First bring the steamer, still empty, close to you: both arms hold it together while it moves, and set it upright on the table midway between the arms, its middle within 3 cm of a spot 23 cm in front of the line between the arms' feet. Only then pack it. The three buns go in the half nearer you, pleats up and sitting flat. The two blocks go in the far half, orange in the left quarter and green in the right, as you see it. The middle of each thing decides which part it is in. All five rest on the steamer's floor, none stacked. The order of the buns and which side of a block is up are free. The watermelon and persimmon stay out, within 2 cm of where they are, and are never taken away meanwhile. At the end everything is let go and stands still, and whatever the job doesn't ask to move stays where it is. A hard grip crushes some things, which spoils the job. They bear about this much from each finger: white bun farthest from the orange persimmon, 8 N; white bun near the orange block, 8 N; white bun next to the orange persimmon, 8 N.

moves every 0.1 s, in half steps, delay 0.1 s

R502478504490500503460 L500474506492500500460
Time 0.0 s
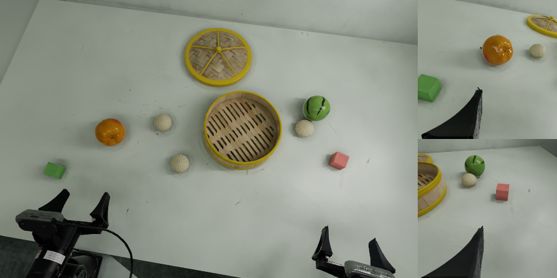C572 R579660246521540589597501476100 L426661267512542590599486493099

R502456508482500505460 L501448510482500503460
R505434522472500506460 L504416530474498503460
R508428534468498506473 L508400546468500504474
R503442552464496508485 L524416567464502504487
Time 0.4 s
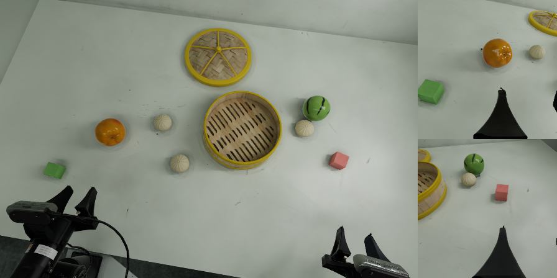C572 R580652249520551583597501476045 L427650271511553584599487496043

R498458566465494512495 L536436580462506502500
R488482581465492514500 L559466593460508500500
R481496591465492514500 L574486602460512500500
R465508602465492514500 L600502605460512498500
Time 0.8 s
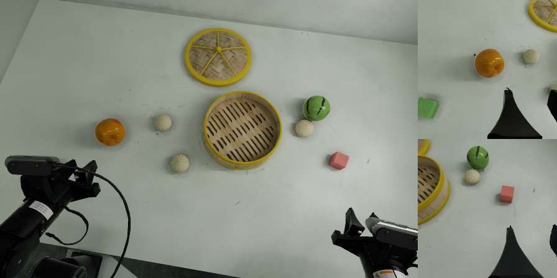C572 R579647259514566574598503479041 L433642283513568572599487495041

R458514610465492514500 L614512604462512502500
R446516615464492510500 L629516595464510502500
R438514617464492508500 L633520587466508506500
R428516614464492504500 L638522575470508510500
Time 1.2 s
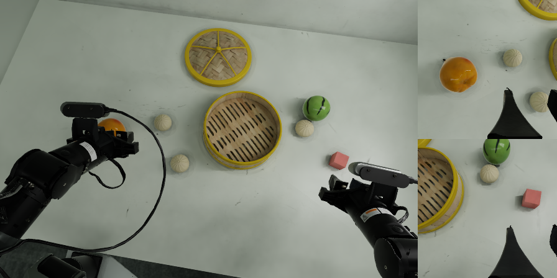C572 R572649278505581559598507483041 L452644300517583553599486490041

R424516610464494502500 L642526564473506511500
R421528602466496500500 L641538552473504515500
R421538596466496496500 L641548546473504517500
R432550582468498494500 L622564535475502517500
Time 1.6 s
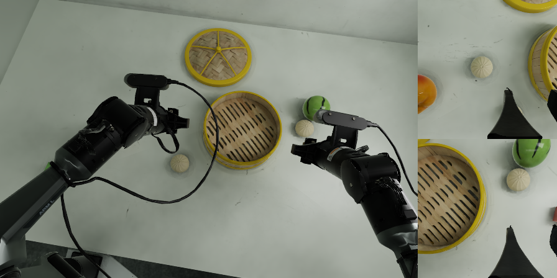C572 R557653299501592540599505486041 L479650312513592537599492487041

R446556567472498494500 L604572528479500517500
R463554548478500493500 L573570520483500515500
R474550535482500495500 L553564517487498515500
R487530519488500495500 L527538509493498510500
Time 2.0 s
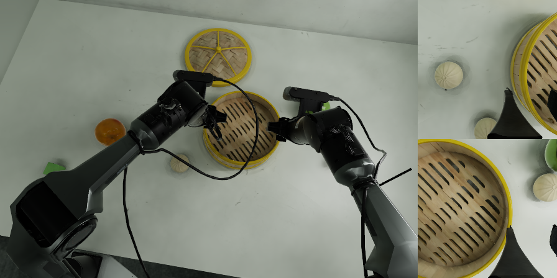C572 R549662309503596527599501486041 L493662316505596526599498487041

R496514508494500496500 L512516503498498506500
hold
L502496502
hold
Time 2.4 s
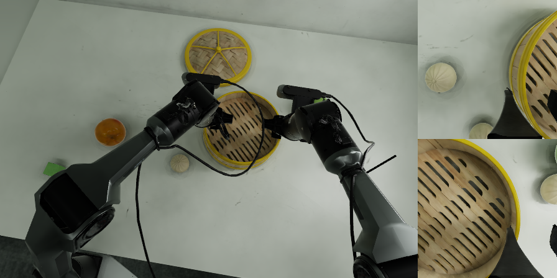C572 R549664310504597525599500486041 L494665317503597525599500488041

L502496500
hold
hold
hold
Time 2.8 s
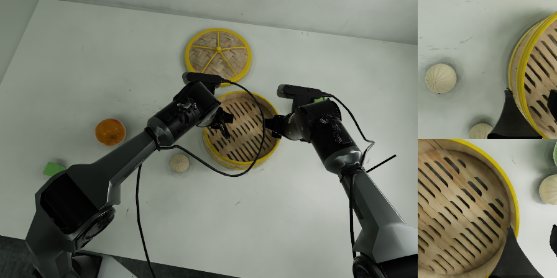C572 R549664310504597525599499486041 L495664317503597526599501488041

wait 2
R494534506 L502536508
R493570512 L503570514
R493584516500500500488 L501584518498500500487
R497582518500500500488 L501584520498500500487
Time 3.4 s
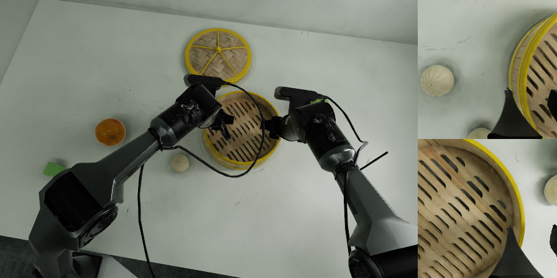C572 R548670311505597524599498486038 L495669318502597525599501487037

R499548514502500500480 L499552516500500498480
R501520510504500502485 L497524512502500498487
R500502506504500502486 L496506508502500498487
R500498504502500502493 L496502506502500498493
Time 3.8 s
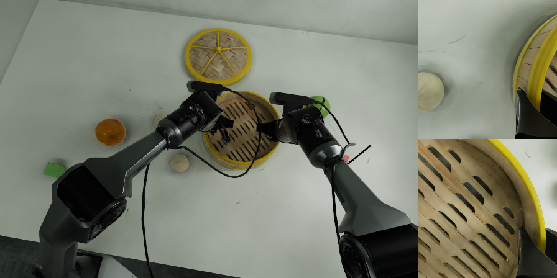C572 R548678312505597524599498486013 L496677319502597525599501487012

R500498502502500500494 L496500504500500498494
R502496502 L498500504
R500472502 L498474504
R500446502 L498450502
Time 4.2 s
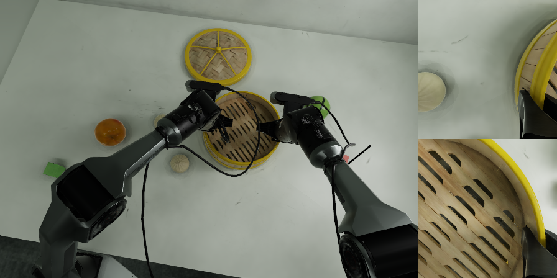C572 R548678312505597524599498485008 L495677319502597525599501489009

R500414502 L500418502
R500390502 L502394502
R498410500504496502500 L500416502
R498442498504494502500 L498448502
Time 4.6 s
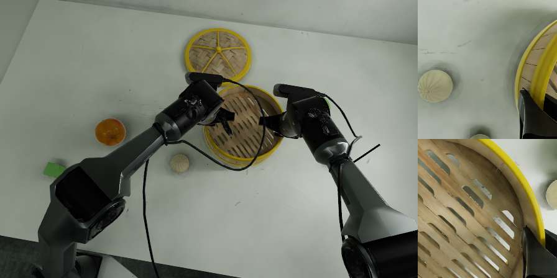C572 R548666313507597523599497483007 L495665320501597524599502489008

R498472498504494502500 L498476500
R498482500502494502500 L500486500
R498482500504494502500 L500486502
R498482500504494502500 L500486502
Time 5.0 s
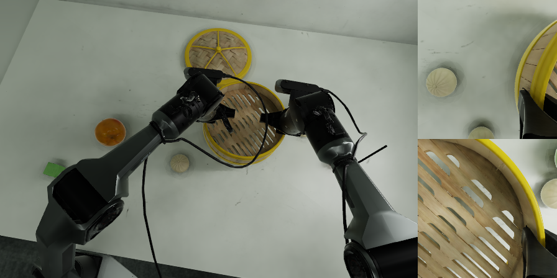C572 R548665313506597522599497483007 L495664320501597524599502489008

R498484502504494502500 L500488502
R498486502504494502500 L502490502
R498492502 L502494502
R498496502
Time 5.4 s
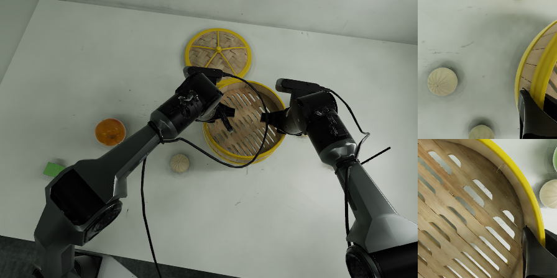C572 R548663313505597524599498484008 L495663320502597524599501489008

hold
hold
hold
R491502480 L493502478
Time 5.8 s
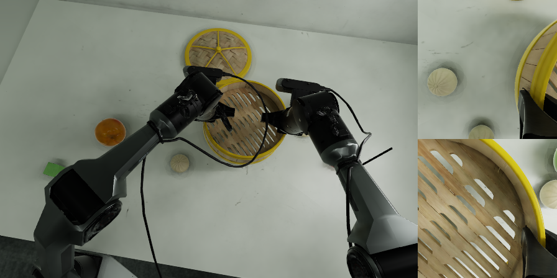C572 R548663313505597524599499485008 L495663320502597524599501489008

R484502457 L486502457
R474504423 L472504423
R469504402498500498500 L467504400
R462506386 L460504384
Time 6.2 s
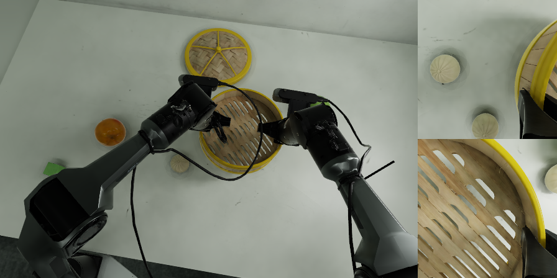C572 R544663301503597523599500486009 L491663309502597523599500488008

R461504380 L459504376
R459506374 L457504374502500500500
R461506374 L457506372
R461516374 L457514374
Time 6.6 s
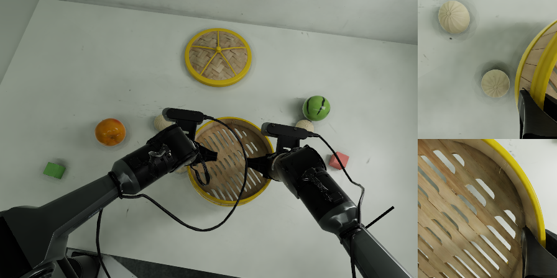C572 R536662280503597523599500486009 L484662287502597522599500488008

R461524378500500496500 L457522374
R475554415 L471552411
R487582453 L483580449
R499582484 L495580482
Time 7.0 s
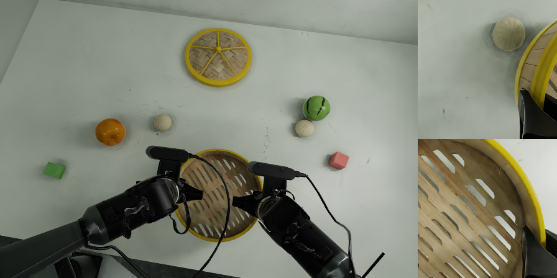C572 R531666264503597523599501486009 L478667271502597522599500489008

R504572498502502494500 L498570496
R506548502500502494500 L498544500
R506530502500502494500 L498526500
R506518500500502494500 L498516500
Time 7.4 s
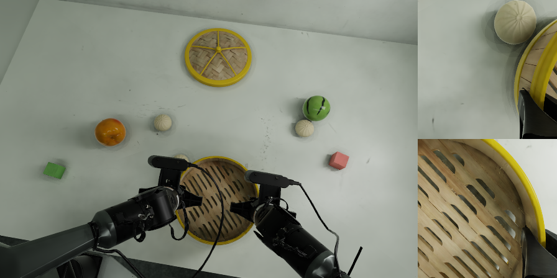C572 R530675263502597524599501486009 L478675270503597524599499489009

R506516500498502494500 L498512500
R506516500498502494500 L498512500
R506514500498502494500 L496510498
R506512498 L496508498
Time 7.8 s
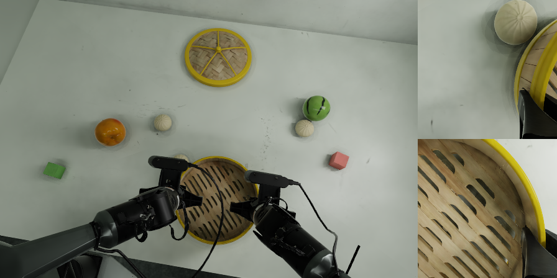C572 R530676263503597524599500487009 L478676270503597524599499489009

R504506498 L496504498
R504504498 L498502498
R504502500 L498502498
R504502500
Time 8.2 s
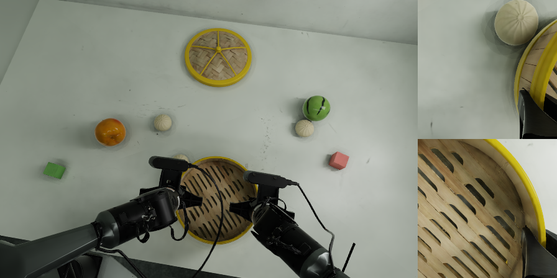C572 R530677263504597523599499486008 L478677270503597525599500488009

R504500500
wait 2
R502502500500502500522 L498502498498500502522
R502504500500500500522 L498504498498500502522
R500478498500502500514 L498474500498496500513
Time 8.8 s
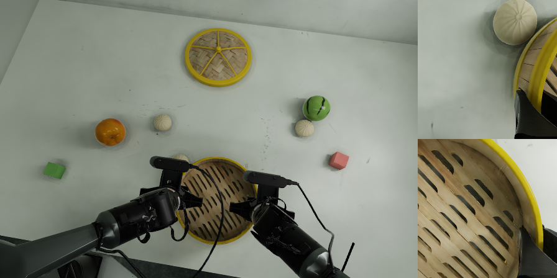C572 R531677263505597524599498487022 L478677270503597525599501486022

R500452496 L498444502498492498500
R513424519496504502500 L499424520488470497500
R526408541496504506500 L502418538477450491500
R550428573492506506540 L499442560467430490540
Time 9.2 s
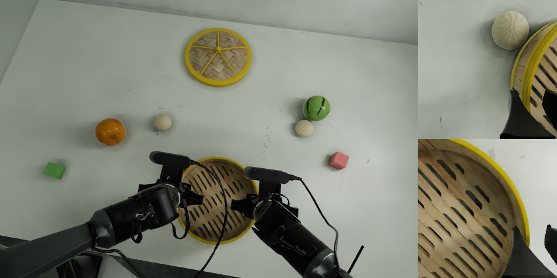C572 R533668267507597524599496489029 L479667273501598522600500492029

R567450597488504507540 L496468572459422490540
R580476614486504507529 L496500576455418490528
R583494620484502507510 L498516578455418490509
R581502622486502507500 L501536554463428490500
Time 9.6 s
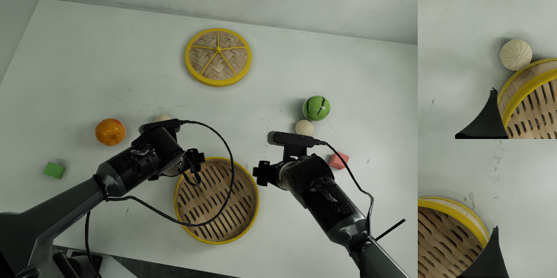C572 R546662285506598518599496487071 L478665287500600502595499530071

R579502622488502509500 L502550532472440492500
R579502622492502508500 L503538512482460495500
R577502622494502508500 L506518506490474495500
R568512608498502508500 L506500506498482494500
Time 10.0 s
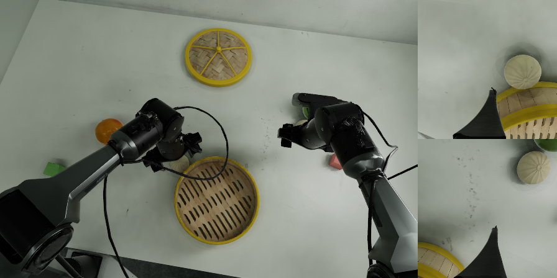C572 R561663307506599514599496488071 L477672290501599490588504548072

R559520595502502508500 L506494508500484494500
R535536562498504508500 L506496508500484496500
R516546537494504508500 L506496506500484496500
R499532514494504508500 L504496506500488496500
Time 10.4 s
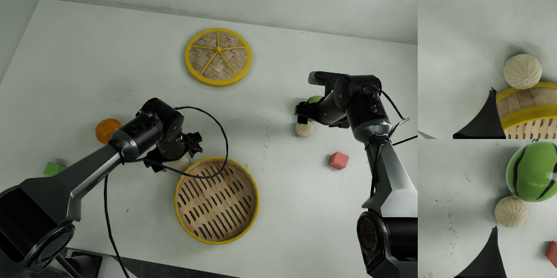C572 R571669319505599512599496488071 L478671290503599490586503551072

R492514506498504508500 L504498504500492498500
R490498505500504506500 L502498504
R492492504502504506500
R492494502502504506500
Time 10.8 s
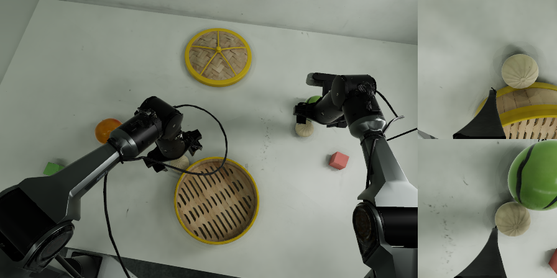C572 R571672320505599511599497488071 L478671290504599490584502554072

R490496503500504506500
R492494502500504506500
R496496500
hold
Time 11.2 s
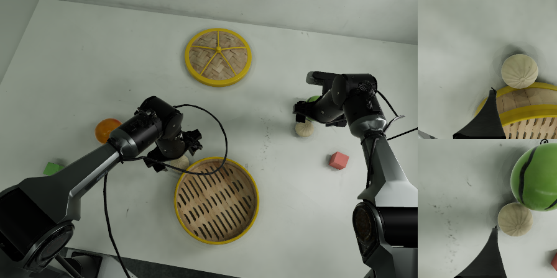C572 R570671320503599511599499488071 L478671290504599490584502554072

hold
hold
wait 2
R498526500496500500500 L500524502
R494550498492500500500 L502548504
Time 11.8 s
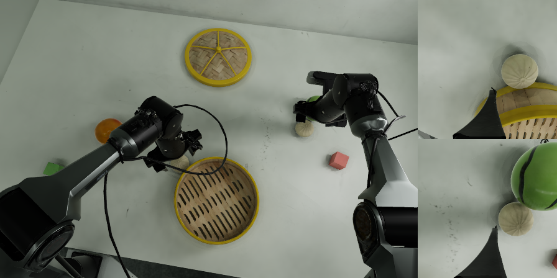C572 R570671320502599511599499487071 L478671291504599490584502554072

R494574498492500500500 L502570504
R494584498492500500500 L498582498
R494574502 L498572496
R494558506 L496558494
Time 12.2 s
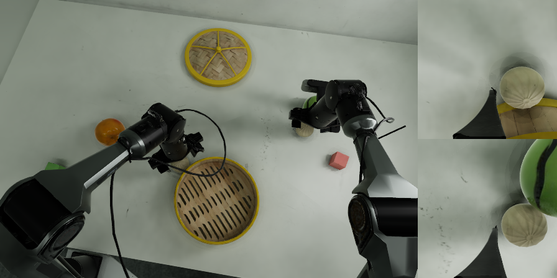C572 R569682319502600505599499487071 L479681292504599490583502555072

R496532506504500500472 L498530494498502498471
R496512506504500500472 L498512494498502498471
R496502506504500500483 L498502494498504500483
R496500504 L498502492
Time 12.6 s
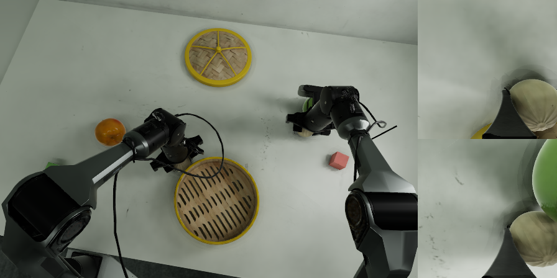C572 R569687319502600504599499486045 L479686292505599490583501555044

R492482496 L496484492
R485466487 L498464494
R485428487506498500500 L498428494500502500500
R488394493510498499500 L498398496502502498500
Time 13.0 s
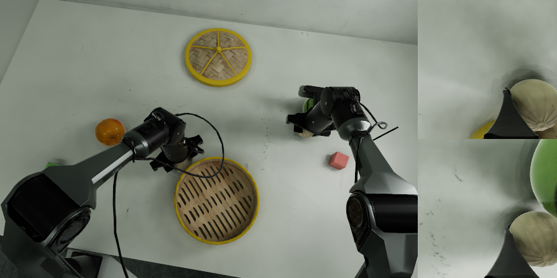C572 R569685317502600505599499486044 L479684292505599490583502555044

R490380499516498499500 L498388494504502496500
R492380504520498499500 L496390494506502496500
R494416504516498499500 L494428492
R494452504510498499500 L494460492
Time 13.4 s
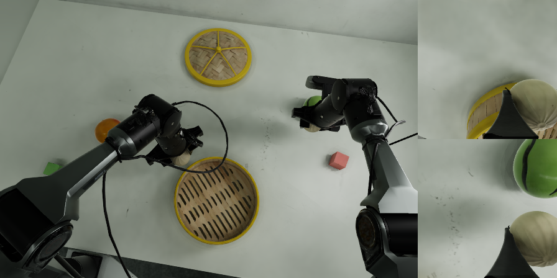C572 R568669317502599511599500486044 L480668292508599493584497554044

R494478504 L494484492
R494486504 L494492494
R494484504 L494492494
R494486504 L494492494
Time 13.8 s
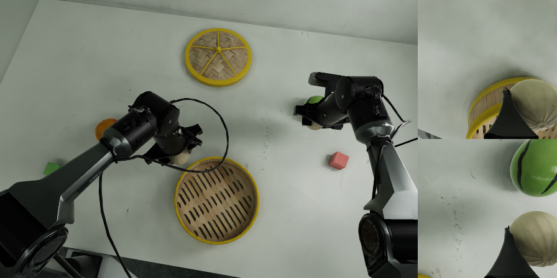C572 R568667317502599512599500486044 L480666292508599493584497554044

R496486504 L496492496
R496490502 L496494496
R498492502 L498498498
hold
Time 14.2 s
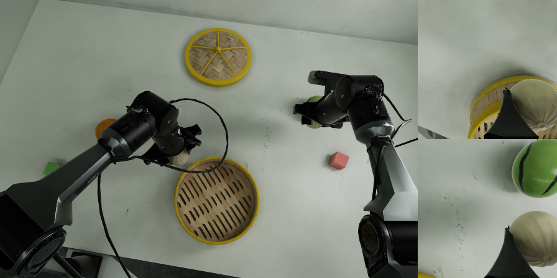C572 R567665317502599514599500486044 L479665291508599493584497554044

hold
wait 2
L515500473500510502500
L531498448498520502500
L551498413498532502500
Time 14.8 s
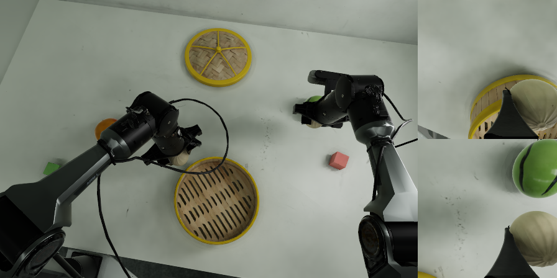C572 R567665317502599514599500486044 L481664289507599493586497551044

L564500388498540502500
L571502372498546504500
L575502366498548502500
L573516368496548504500
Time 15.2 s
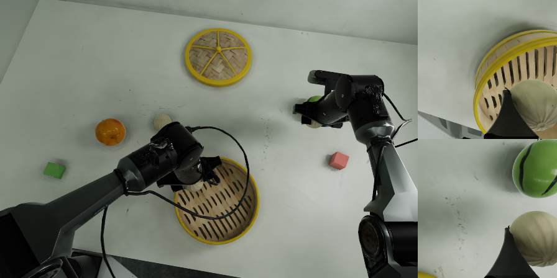C572 R567665317502599514599500486044 L492664270504599491596498528044

L569528370496548504500
L551556405496534506500
L533584438498522506500
L516588471498510502500
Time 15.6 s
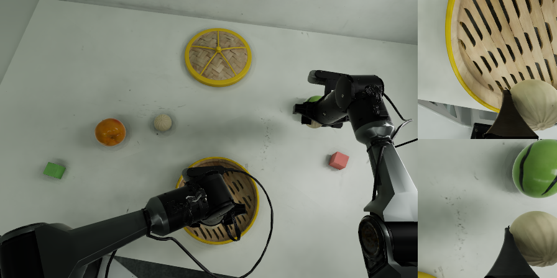C572 R567665317502599514599500486044 L501669252499599488600502507044

L509582489
L506552496
L506530498
L504516496
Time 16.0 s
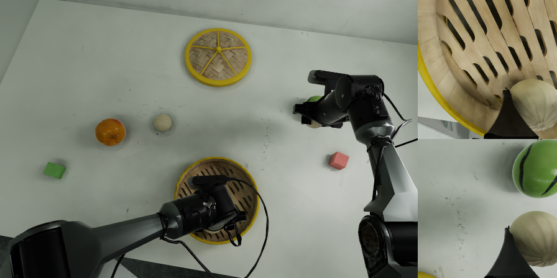C572 R567665317502599514599500486044 L502678252499599489600502507044

L502512496
L502512496
L502512494
L500510494
L502506496
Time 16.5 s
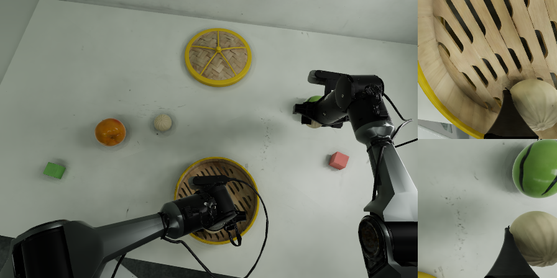C572 R567665317502599514599500486044 L502679252499599489600502506044

L502502498
hold
hold
L502502498500500500516
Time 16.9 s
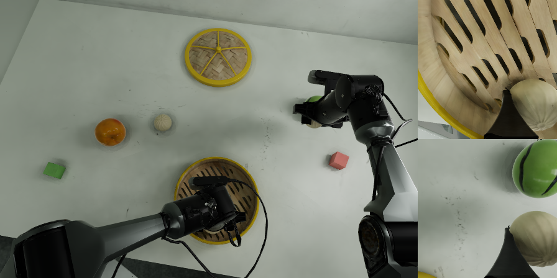C572 R567665317502599514599500486044 L502679252499599489600502505044

L502502498500500500516
L502472498500500500509
L500442500
L486412531504506496500
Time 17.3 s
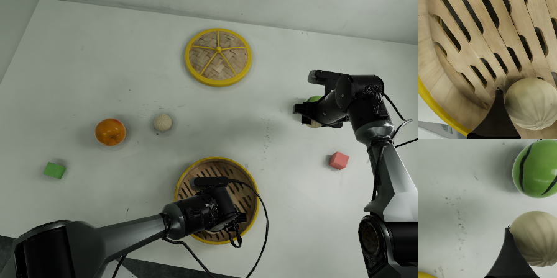C572 R567665317502599514599500486044 L502678251499599489600502505059

L467394560508512494500
R479500475500486498500 L440418605510522493513
R459500448498470498500 L419446641512528495513
R429500418498450498500 L408474659514532497507
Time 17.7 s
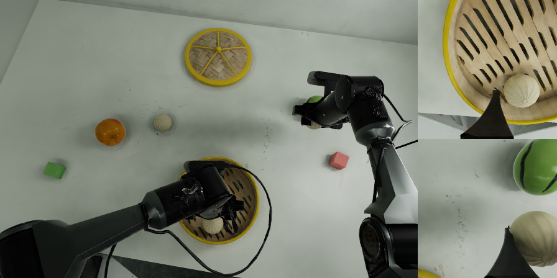C572 R566664315501599513599500489044 L498666261503599490600497498068

R413502401498436498500 L405484663516534499500
R400502387498428498500 L407486663516536501500
R393502382496426498500 L407490663516536503500
R391502378496424498500 L405496661516536503500
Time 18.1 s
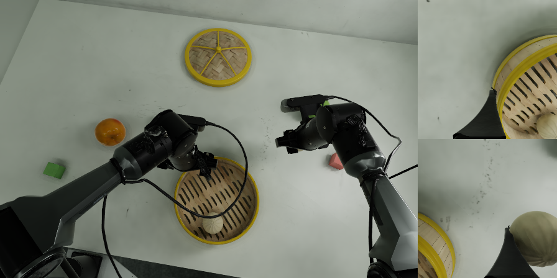C572 R553663298499599511597498523044 L484663287505600497598495480071

R391504376496424498500 L404498659516534503500
R391506374496424500500 L410506645514532505500
R391506374496424500500 L419514633512530505500
R395520375494424500500 L441532591504524508500
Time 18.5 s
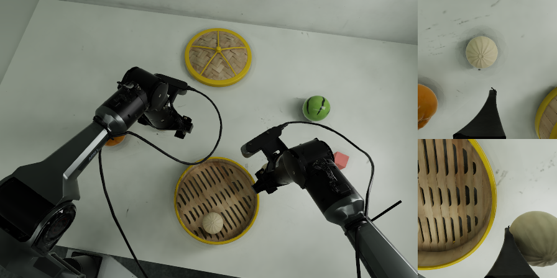C572 R533662275496600507576498565044 L469665315505600504592497461071

R399532377494426498500 L459546556496516508500
R427564410496446498500 L475532527496508508500
R453588442498464500500 L487514513498504506500
R477590475498484502500 L490496509
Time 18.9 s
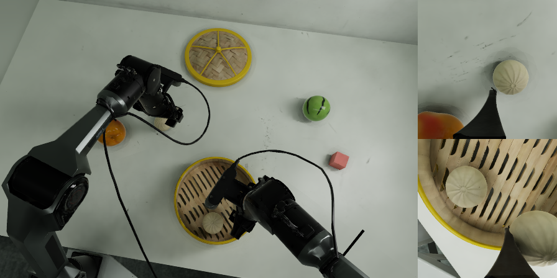C572 R520669258495600504549499587044 L465673321503600501589498455071

R489586491498494500500 L490490509
R496560494 L490490509
R498536496 L490492507
R498522494 L492494504
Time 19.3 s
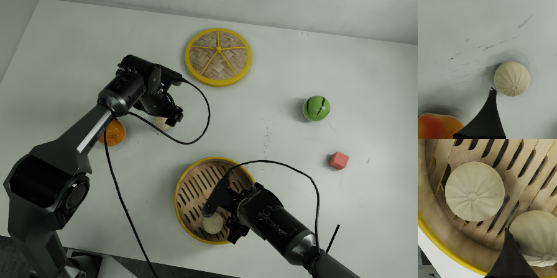C572 R519678258494600505547499588044 L465672322502600503589499454071

R500518494 L494496500
R500518494 L496498500
R502518492 L496498500
R502514494
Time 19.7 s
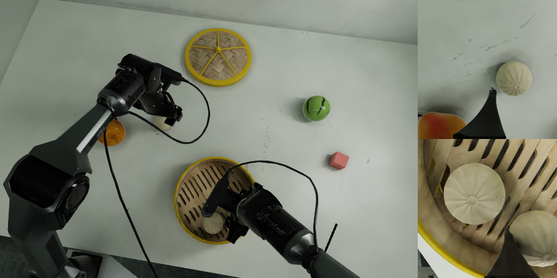C572 R519678258494600505547499588044 L465672322501600502589500454071

R500508496
R500504498
hold
hold
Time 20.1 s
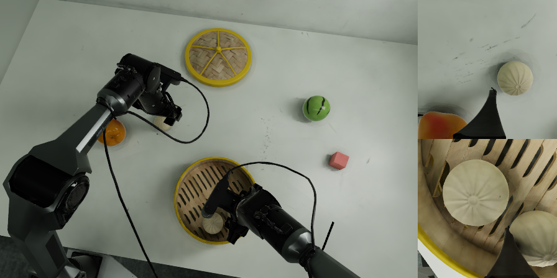C572 R519680257495600503547499588044 L464672322501600502589500454071

hold
R500502498500500500516 L498524500496500500500
R500502498500500500516 L494548500492500502500
R500470500500500500510 L496570500492500502500
R500438500 L496586498492500502500
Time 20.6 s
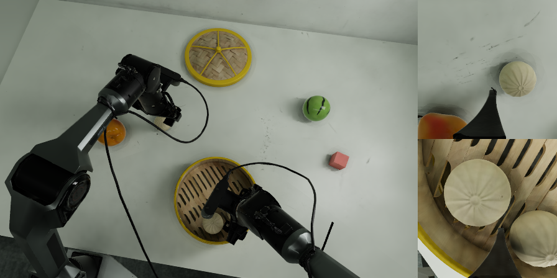C572 R519680257495600503547500588059 L463676322500600499589500454071

R531410518 L500578500
R564394533500500498500 L502566500
R611418556498498496500 L502538502500500500471
R642446568 L502518502500500500471
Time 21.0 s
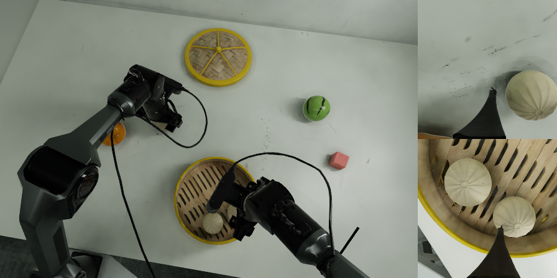C572 R524668261495600503547500588060 L463685321499600497589500454066

R660472575498496496500 L502508500500500500483
R662482577498496496500 L502508500
R663486579500496496500 L502488500
R663492579500496494500 L502470500
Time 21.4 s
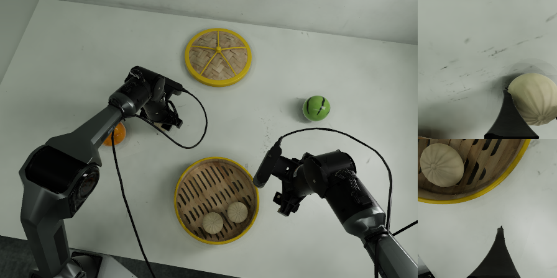C572 R552664276496600502547500588060 L463686321499600498589500454043

R664496577500496494500 L504434500506500496500
R664496577500496492500 L504402500512500493500
R654504570502496492500 L504390502516500491500
R644512562501496490500 L504392504518500491500
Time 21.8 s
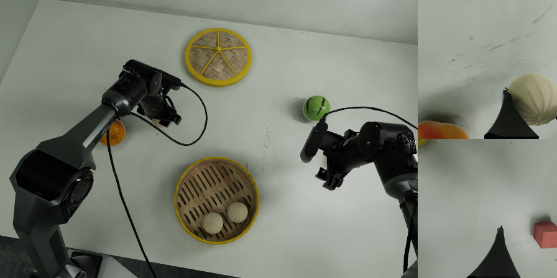C572 R577664290498600503546498589060 L463673322501600502589500454043

R602530541494496494500 L502432502512500493500
R569544522488496497500 L502466500506498498500
R534532506488498499500 L502488500
R518514497494498496500 L502496500
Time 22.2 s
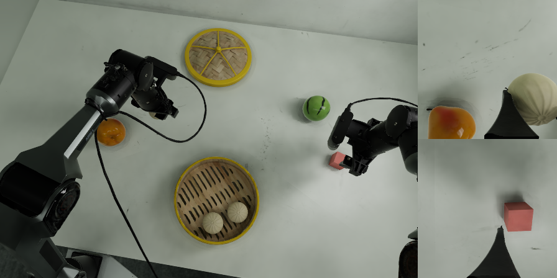C572 R590671295499600500545501589060 L463665322503600507589500454043

R512496495 L504496500
R512492495 L504498500
R510492497 L504498500
R510492495
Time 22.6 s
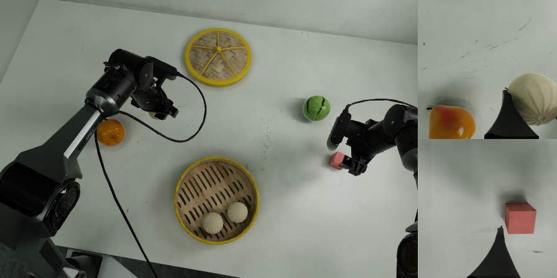C572 R590672295499600499544501590060 L463665322503600507589500454043

R508492498
R506492498
R504494498
R502494500
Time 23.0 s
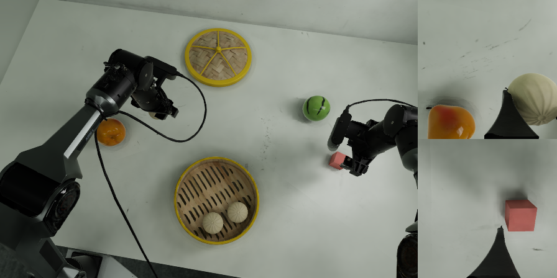C572 R591672295500600498544502590060 L463665322503600507589500455043

R502494500
R500496500
hold
hold
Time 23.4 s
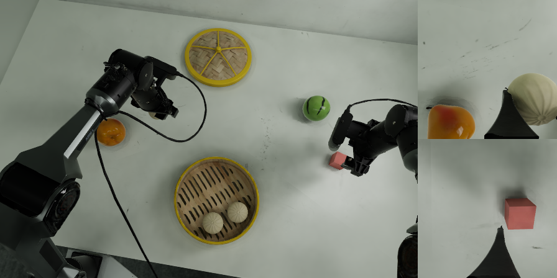C572 R591671295501600499544501590060 L463665322503600507589500455043

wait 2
R498524502 L512498469500514500500
R496550504 L525498439498526502500
R496572504 L543500398496544504500
R496588504 L555504375496556504500
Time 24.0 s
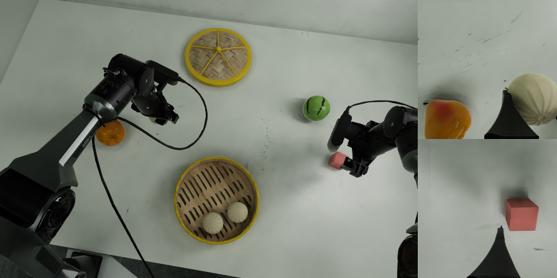C572 R591674295501600499544501590060 L465664316503600506586500449043

R496582502 L560504359496562504500
R498570500 L562504352496564504500
R498544500498500502466 L562504350496566506500
R498524500498500502466 L562506350494566506500
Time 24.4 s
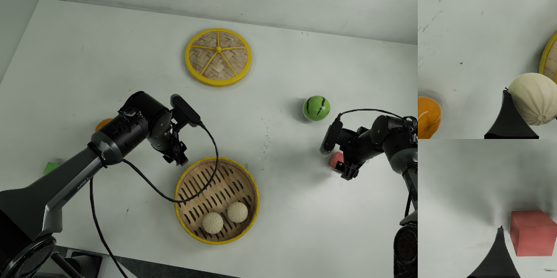C572 R591684295501600499544501590054 L475662293503600502565500424043

R496516500498500502478 L560516353494566506500
R496514500498500500494 L556528353494566506500
R498496500498500500494 L540558388496552506500
R498476500498500500494 L526584424498538504500
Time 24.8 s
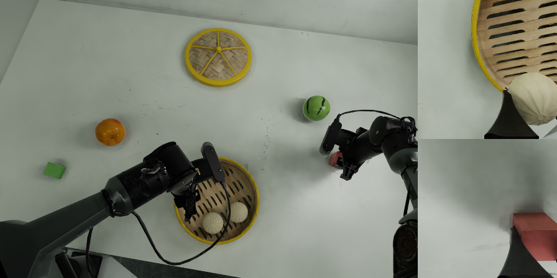C572 R591684295501600499544501590033 L487665266500600498531498405043

R496442502500500500504 L512588465500520502500
R496412500504500500500 L503586488500510502500
R496400500508500500500 L500558496500506502500
R496404498510500497500 L500536498
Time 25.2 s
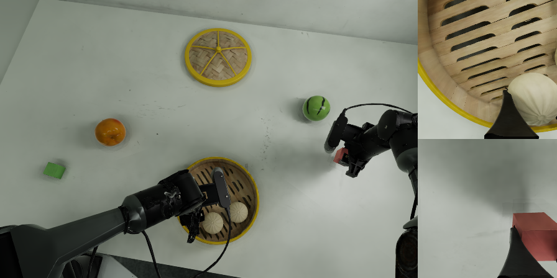C572 R591673296501600501544499590033 L488676262500600499525499403043

R496440498506500500500 L498520496
R496472498 L496516496
R496494500 L496516496
R496502500 L494516496
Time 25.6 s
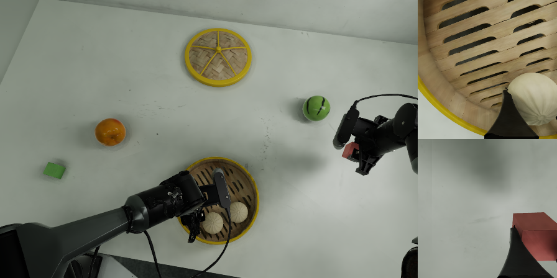C572 R591665295502600504544496590033 L488677262500600499524499403043

R496502502 L496512496
R496502500 L498508498
R496502500 L500504498
hold
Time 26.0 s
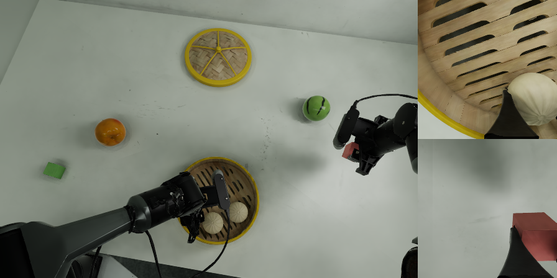C572 R591665295502600504544496590033 L488678262499600499523499403043

hold
hold
L500502500500500500516
L500502500500500500516
R468502494 L500474500500500500509
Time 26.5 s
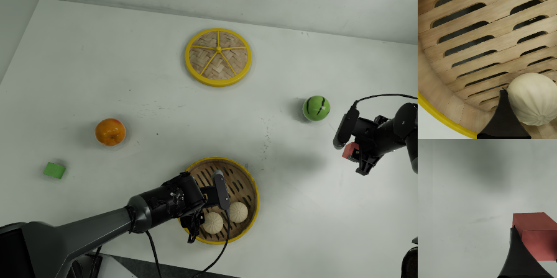C572 R591665295502600504544496590033 L488679262499600499523499403058

R435500487 L498448500
R391498480 L470422508500490500500
R364496475500504500500 L441404513500480500500
R350496474 L395424524500464500500
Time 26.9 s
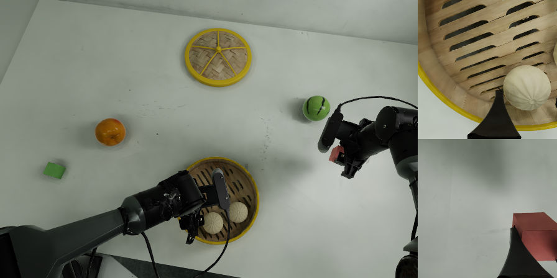C572 R579665292501600501543498590033 L486672262499600499524499403059

R344496472500506500500 L364448533500454500500
R342496472 L342476535498448502500
R342494470 L336488533498448502500
R342496468504506502500 L335492531498448500500
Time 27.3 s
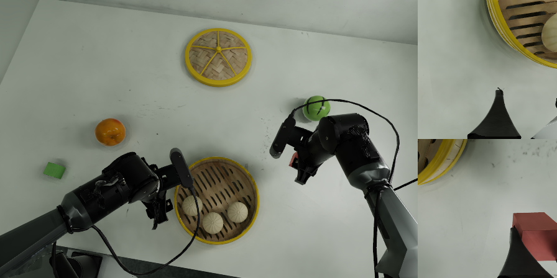C572 R549664288501600501544499590033 L462664269499600500550500413059

R342496468504506502500 L339494529498450500500
R342494472506506504500 L341494529498450498500
R340498473504506506500 L343494526498450498500
R342510472502506506500 L343494526498450498500
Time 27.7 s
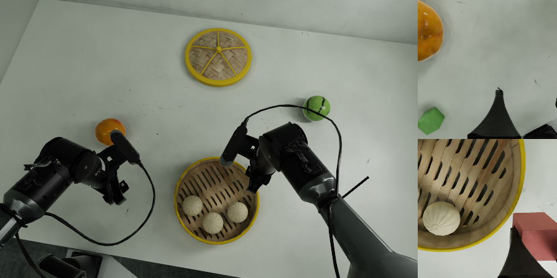C572 R523663283499600504544497590033 L434664276499600500573501431059

R342518470502506506500 L345496524498450498500
R370542473496504500500 L347496526498452496500
R399564477492504496500 L348498532500452496500
R443574487490504493500 L363506531500456496500
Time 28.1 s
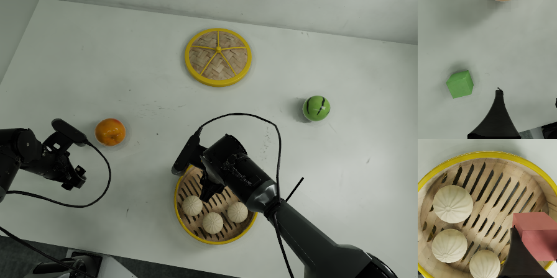C572 R500668278498600504544497590033 L408664280499600499589500454059

R476574495489506491500 L377514529500458498500
R492546500494504494500 L419530522502468498500
R496524502 L451542517504478498500
R496508504 L477530513504488498500
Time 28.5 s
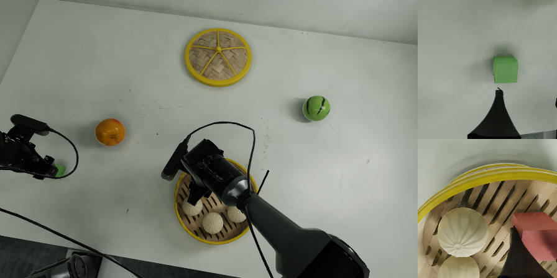C572 R498677277503600498546500589033 L392669283500600497596499471059

R496504504 L492516506502492498500
R496504504 L498504502502494498500
R494504504 L500500500502494498500
R496504504
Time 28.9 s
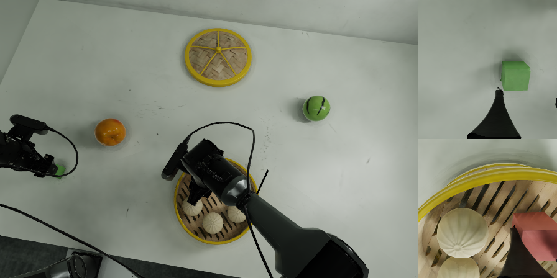C572 R498677277503600498546500589033 L391671284500600498596500472059

R496502502
hold
hold
hold
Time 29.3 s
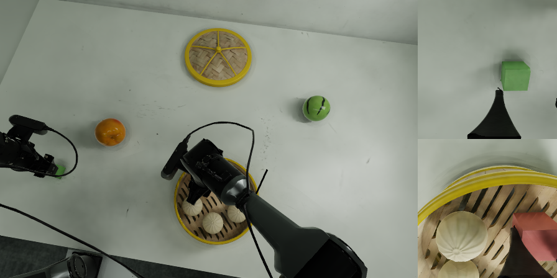C572 R498677277503600499546500589033 L391671284501600498596499473059

hold
hold
R500502500500500500515 L498524502
R500502500500500500515 L494550504
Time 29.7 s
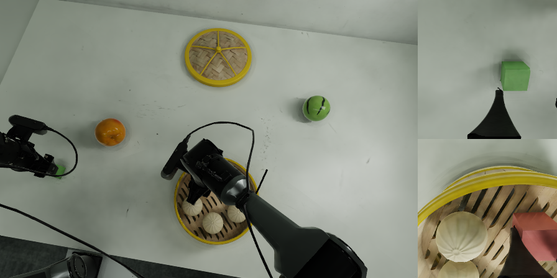C572 R498677277503600499546500589037 L391671284501600498596499474059

R500474500504500506510 L494572504
R500446500509500510500 L496582504
R520412495513504511500 L498570504
R541388488515508513500 L498556504
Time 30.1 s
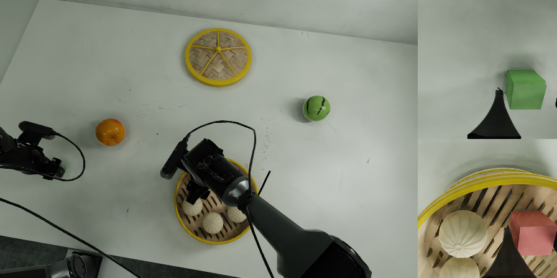C572 R497673277500600501546499589046 L391682284501600498597499474059

R593408473506516508534 L498530504500504500467
R632434463500524502534 L500510502500504500467
R660466453494528496521 L500502500500504500480
R666482451494526496500 L500500500500502500493
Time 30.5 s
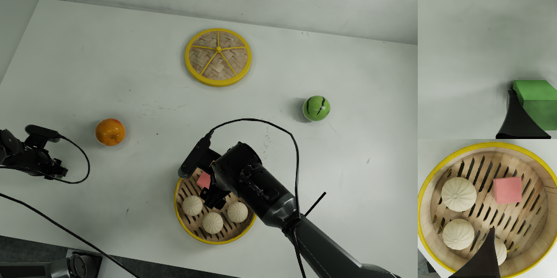C572 R514659274496600507556497582079 L391687284501600498597499475033

R665488449494526498500 L500480500500502500493
R663490449496524498500 L500462500500502500493
R661490449498524500500 L500428502
R660492449498522502500 L500400502
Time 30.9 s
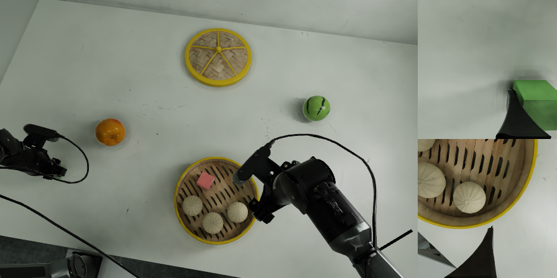C572 R538657267497600504568499573080 L391684284501600499597499475033

R648494450500520502500 L500390502
R634494453502516504500 L500394498
R606496460502512502500 L500430496
R584496465502510502500 L500462494
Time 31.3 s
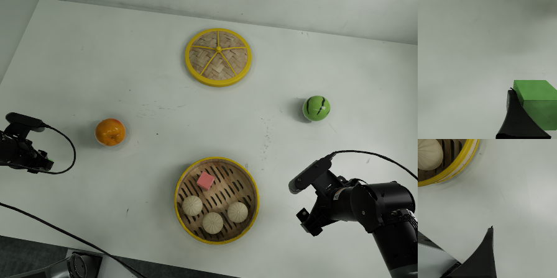C572 R562656261496600507578499563080 L390668285501600500597499475033

R549498473 L500484496
R523498481 L500490498
R505500486 L498490500
R499500486 L498490500
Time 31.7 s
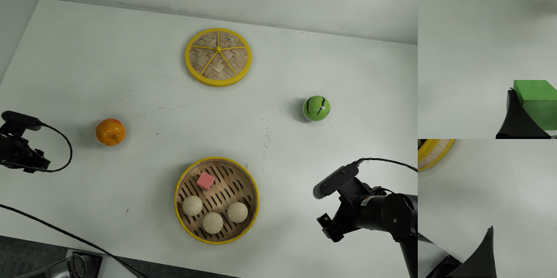C572 R570655259496600508580498559080 L391666285501600499597498475033

R499500486 L498492500
R499500486 L500494500
R499500488
R500500494
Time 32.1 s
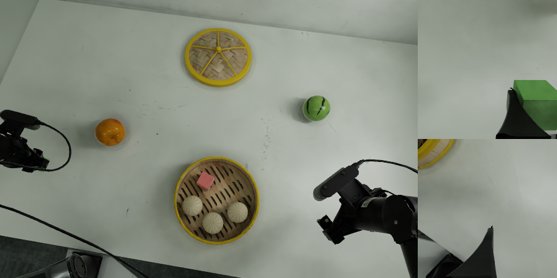C572 R570655258496600508580499560080 L391665285501600499597499475033

hold
hold
hold
L534500498
L568498494
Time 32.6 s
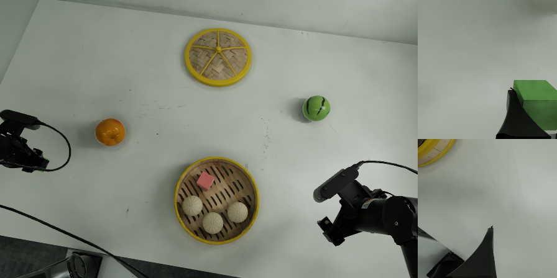C572 R570655257496600507580499560080 L391665285501600499596499474033

L612500490
L639504484498498498490
L657504481
L663504479
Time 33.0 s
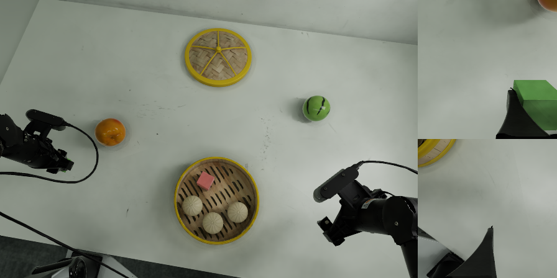C572 R570655257496600507580499560080 L412664284501600500596499471033

L665504479498496500504
L665504479
L665504479496494502490
L665502481498494502490
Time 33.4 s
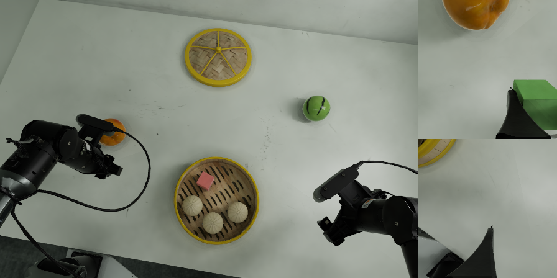C572 R570655257496600507580499560080 L440663281501600500595499469033

L665504485498494502504
L663504485498494500500
L663504485498494500490
L665504485
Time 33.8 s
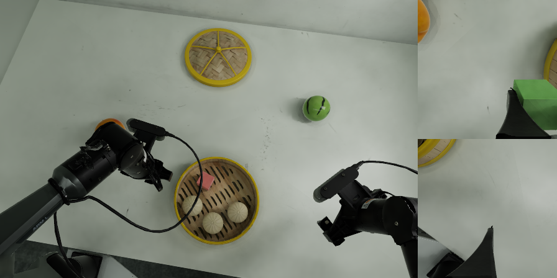C572 R570655257496600507580499560080 L465663280501600500595499469033

L665506485500496498490
L665506483502496498504
L663516483504496496500
L661524485504496494490
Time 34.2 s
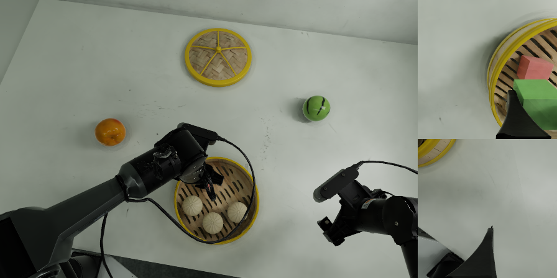C572 R570655257496600507580499560080 L493663278503600501595497469033

L623554487500496500490
L590580491496496506490
L544586494495496510504
L518582499495496512500
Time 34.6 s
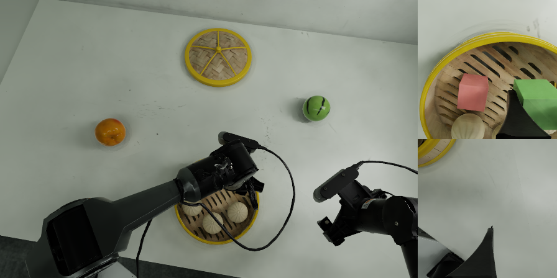C572 R570655257496600507580499560080 L513673275502600500595498469033

L506552500496498506490
L506526504
L508510504
L506508504502498498504
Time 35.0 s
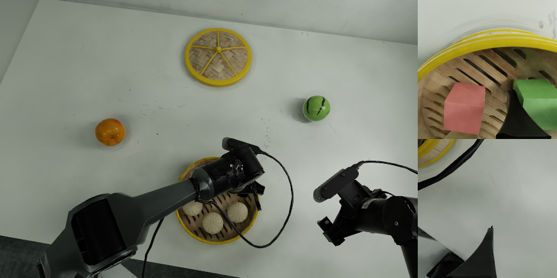C572 R570655257496600507580499560080 L513678275498600498595502470033

L506508504
L506508504502498498490
L504508502
L502506500
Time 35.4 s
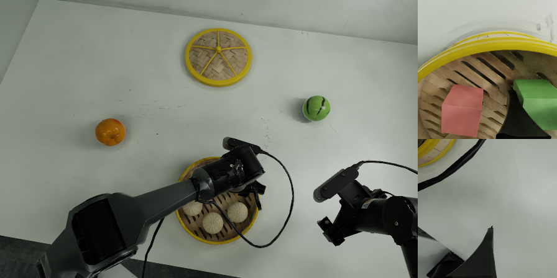C572 R570655257496600507580499560080 L514678275499600498595501470033

L500504500500498502504
hold
L498502498500500502490
hold
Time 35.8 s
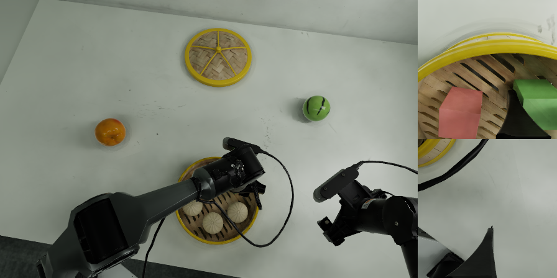C572 R570655257496600507580499560080 L514679276498600498596501471033

L500498498500500500504
hold
L500498498500500500490
L500498498500500500514
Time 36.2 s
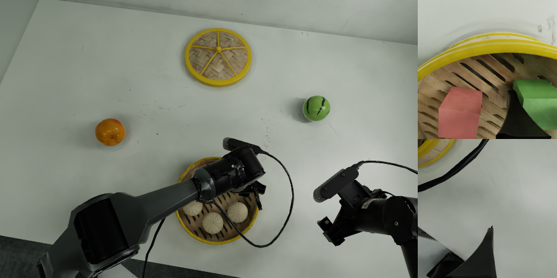C572 R570655257496600507580499560080 L514679275498600499596501471033

L500500500500500500515
L500474500502500496510
L500448502504500494500
L490414501509500487500
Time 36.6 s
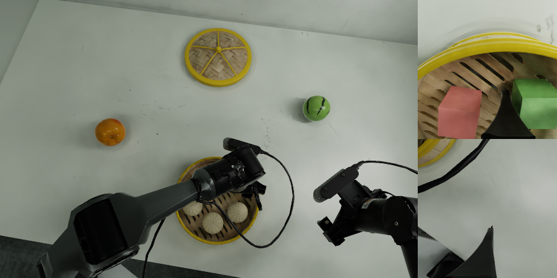C572 R570655257496600507580499560080 L514678275499600499596501471046

L480390501511500481500
L434398500511500489533
L390420498506500500533
L356456498502500508520
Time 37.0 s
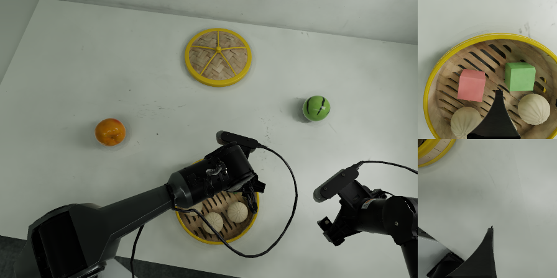C572 R570655257496600507580499560080 L510662275508600505595494471068

L340478501501502512500
L350490500501502510500
L366494499500502508500
L394494500
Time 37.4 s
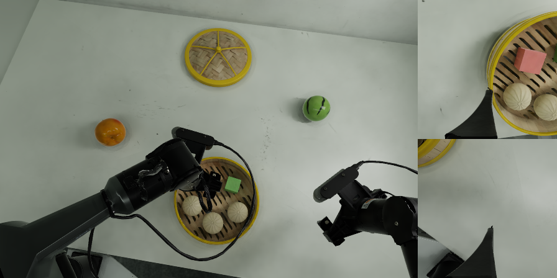C572 R570655257496600507580499560080 L486657274503600505596499472079

L414496501502504502500
L450498503
L474500503
L492500504
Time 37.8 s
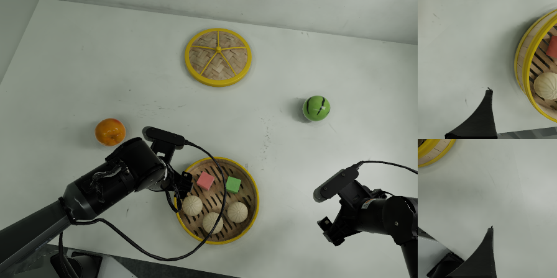C572 R570655257496600507580499560080 L473656274502600506596500471079

L496502504
L496502504
L496502504
L496500502
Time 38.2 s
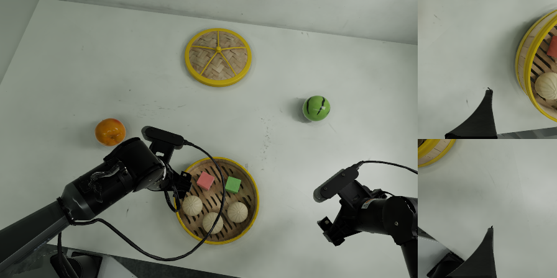C572 R570655257496600507580499560080 L473656274502600506596500471079

hold
hold
hold
hold
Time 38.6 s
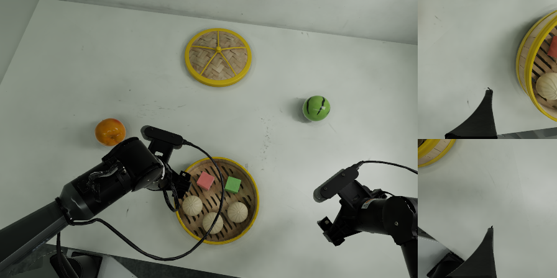C572 R570655257496600507580499560080 L472656274502600506595500470079

hold
hold
hold
hold
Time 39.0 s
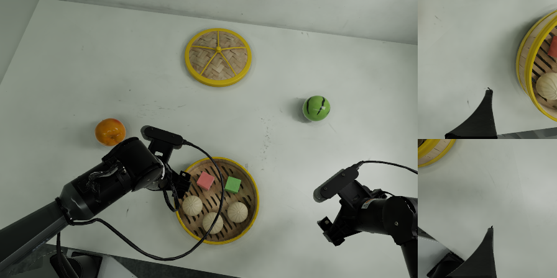C572 R570655257496600507580499560080 L472656274502600506595500470079

hold
hold
hold
hold
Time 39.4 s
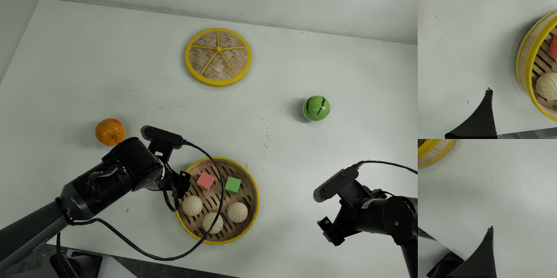C572 R570655257496600507580499560080 L472656274502600506595500470079

hold
hold
hold
hold
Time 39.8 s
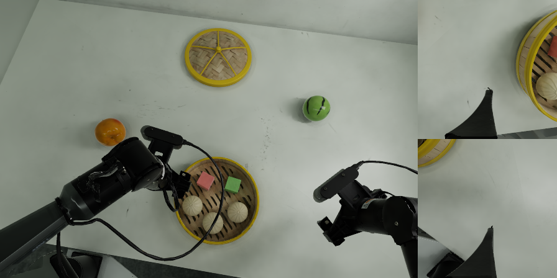C572 R570655257496600507580499560080 L472656274502600506595500470079

done
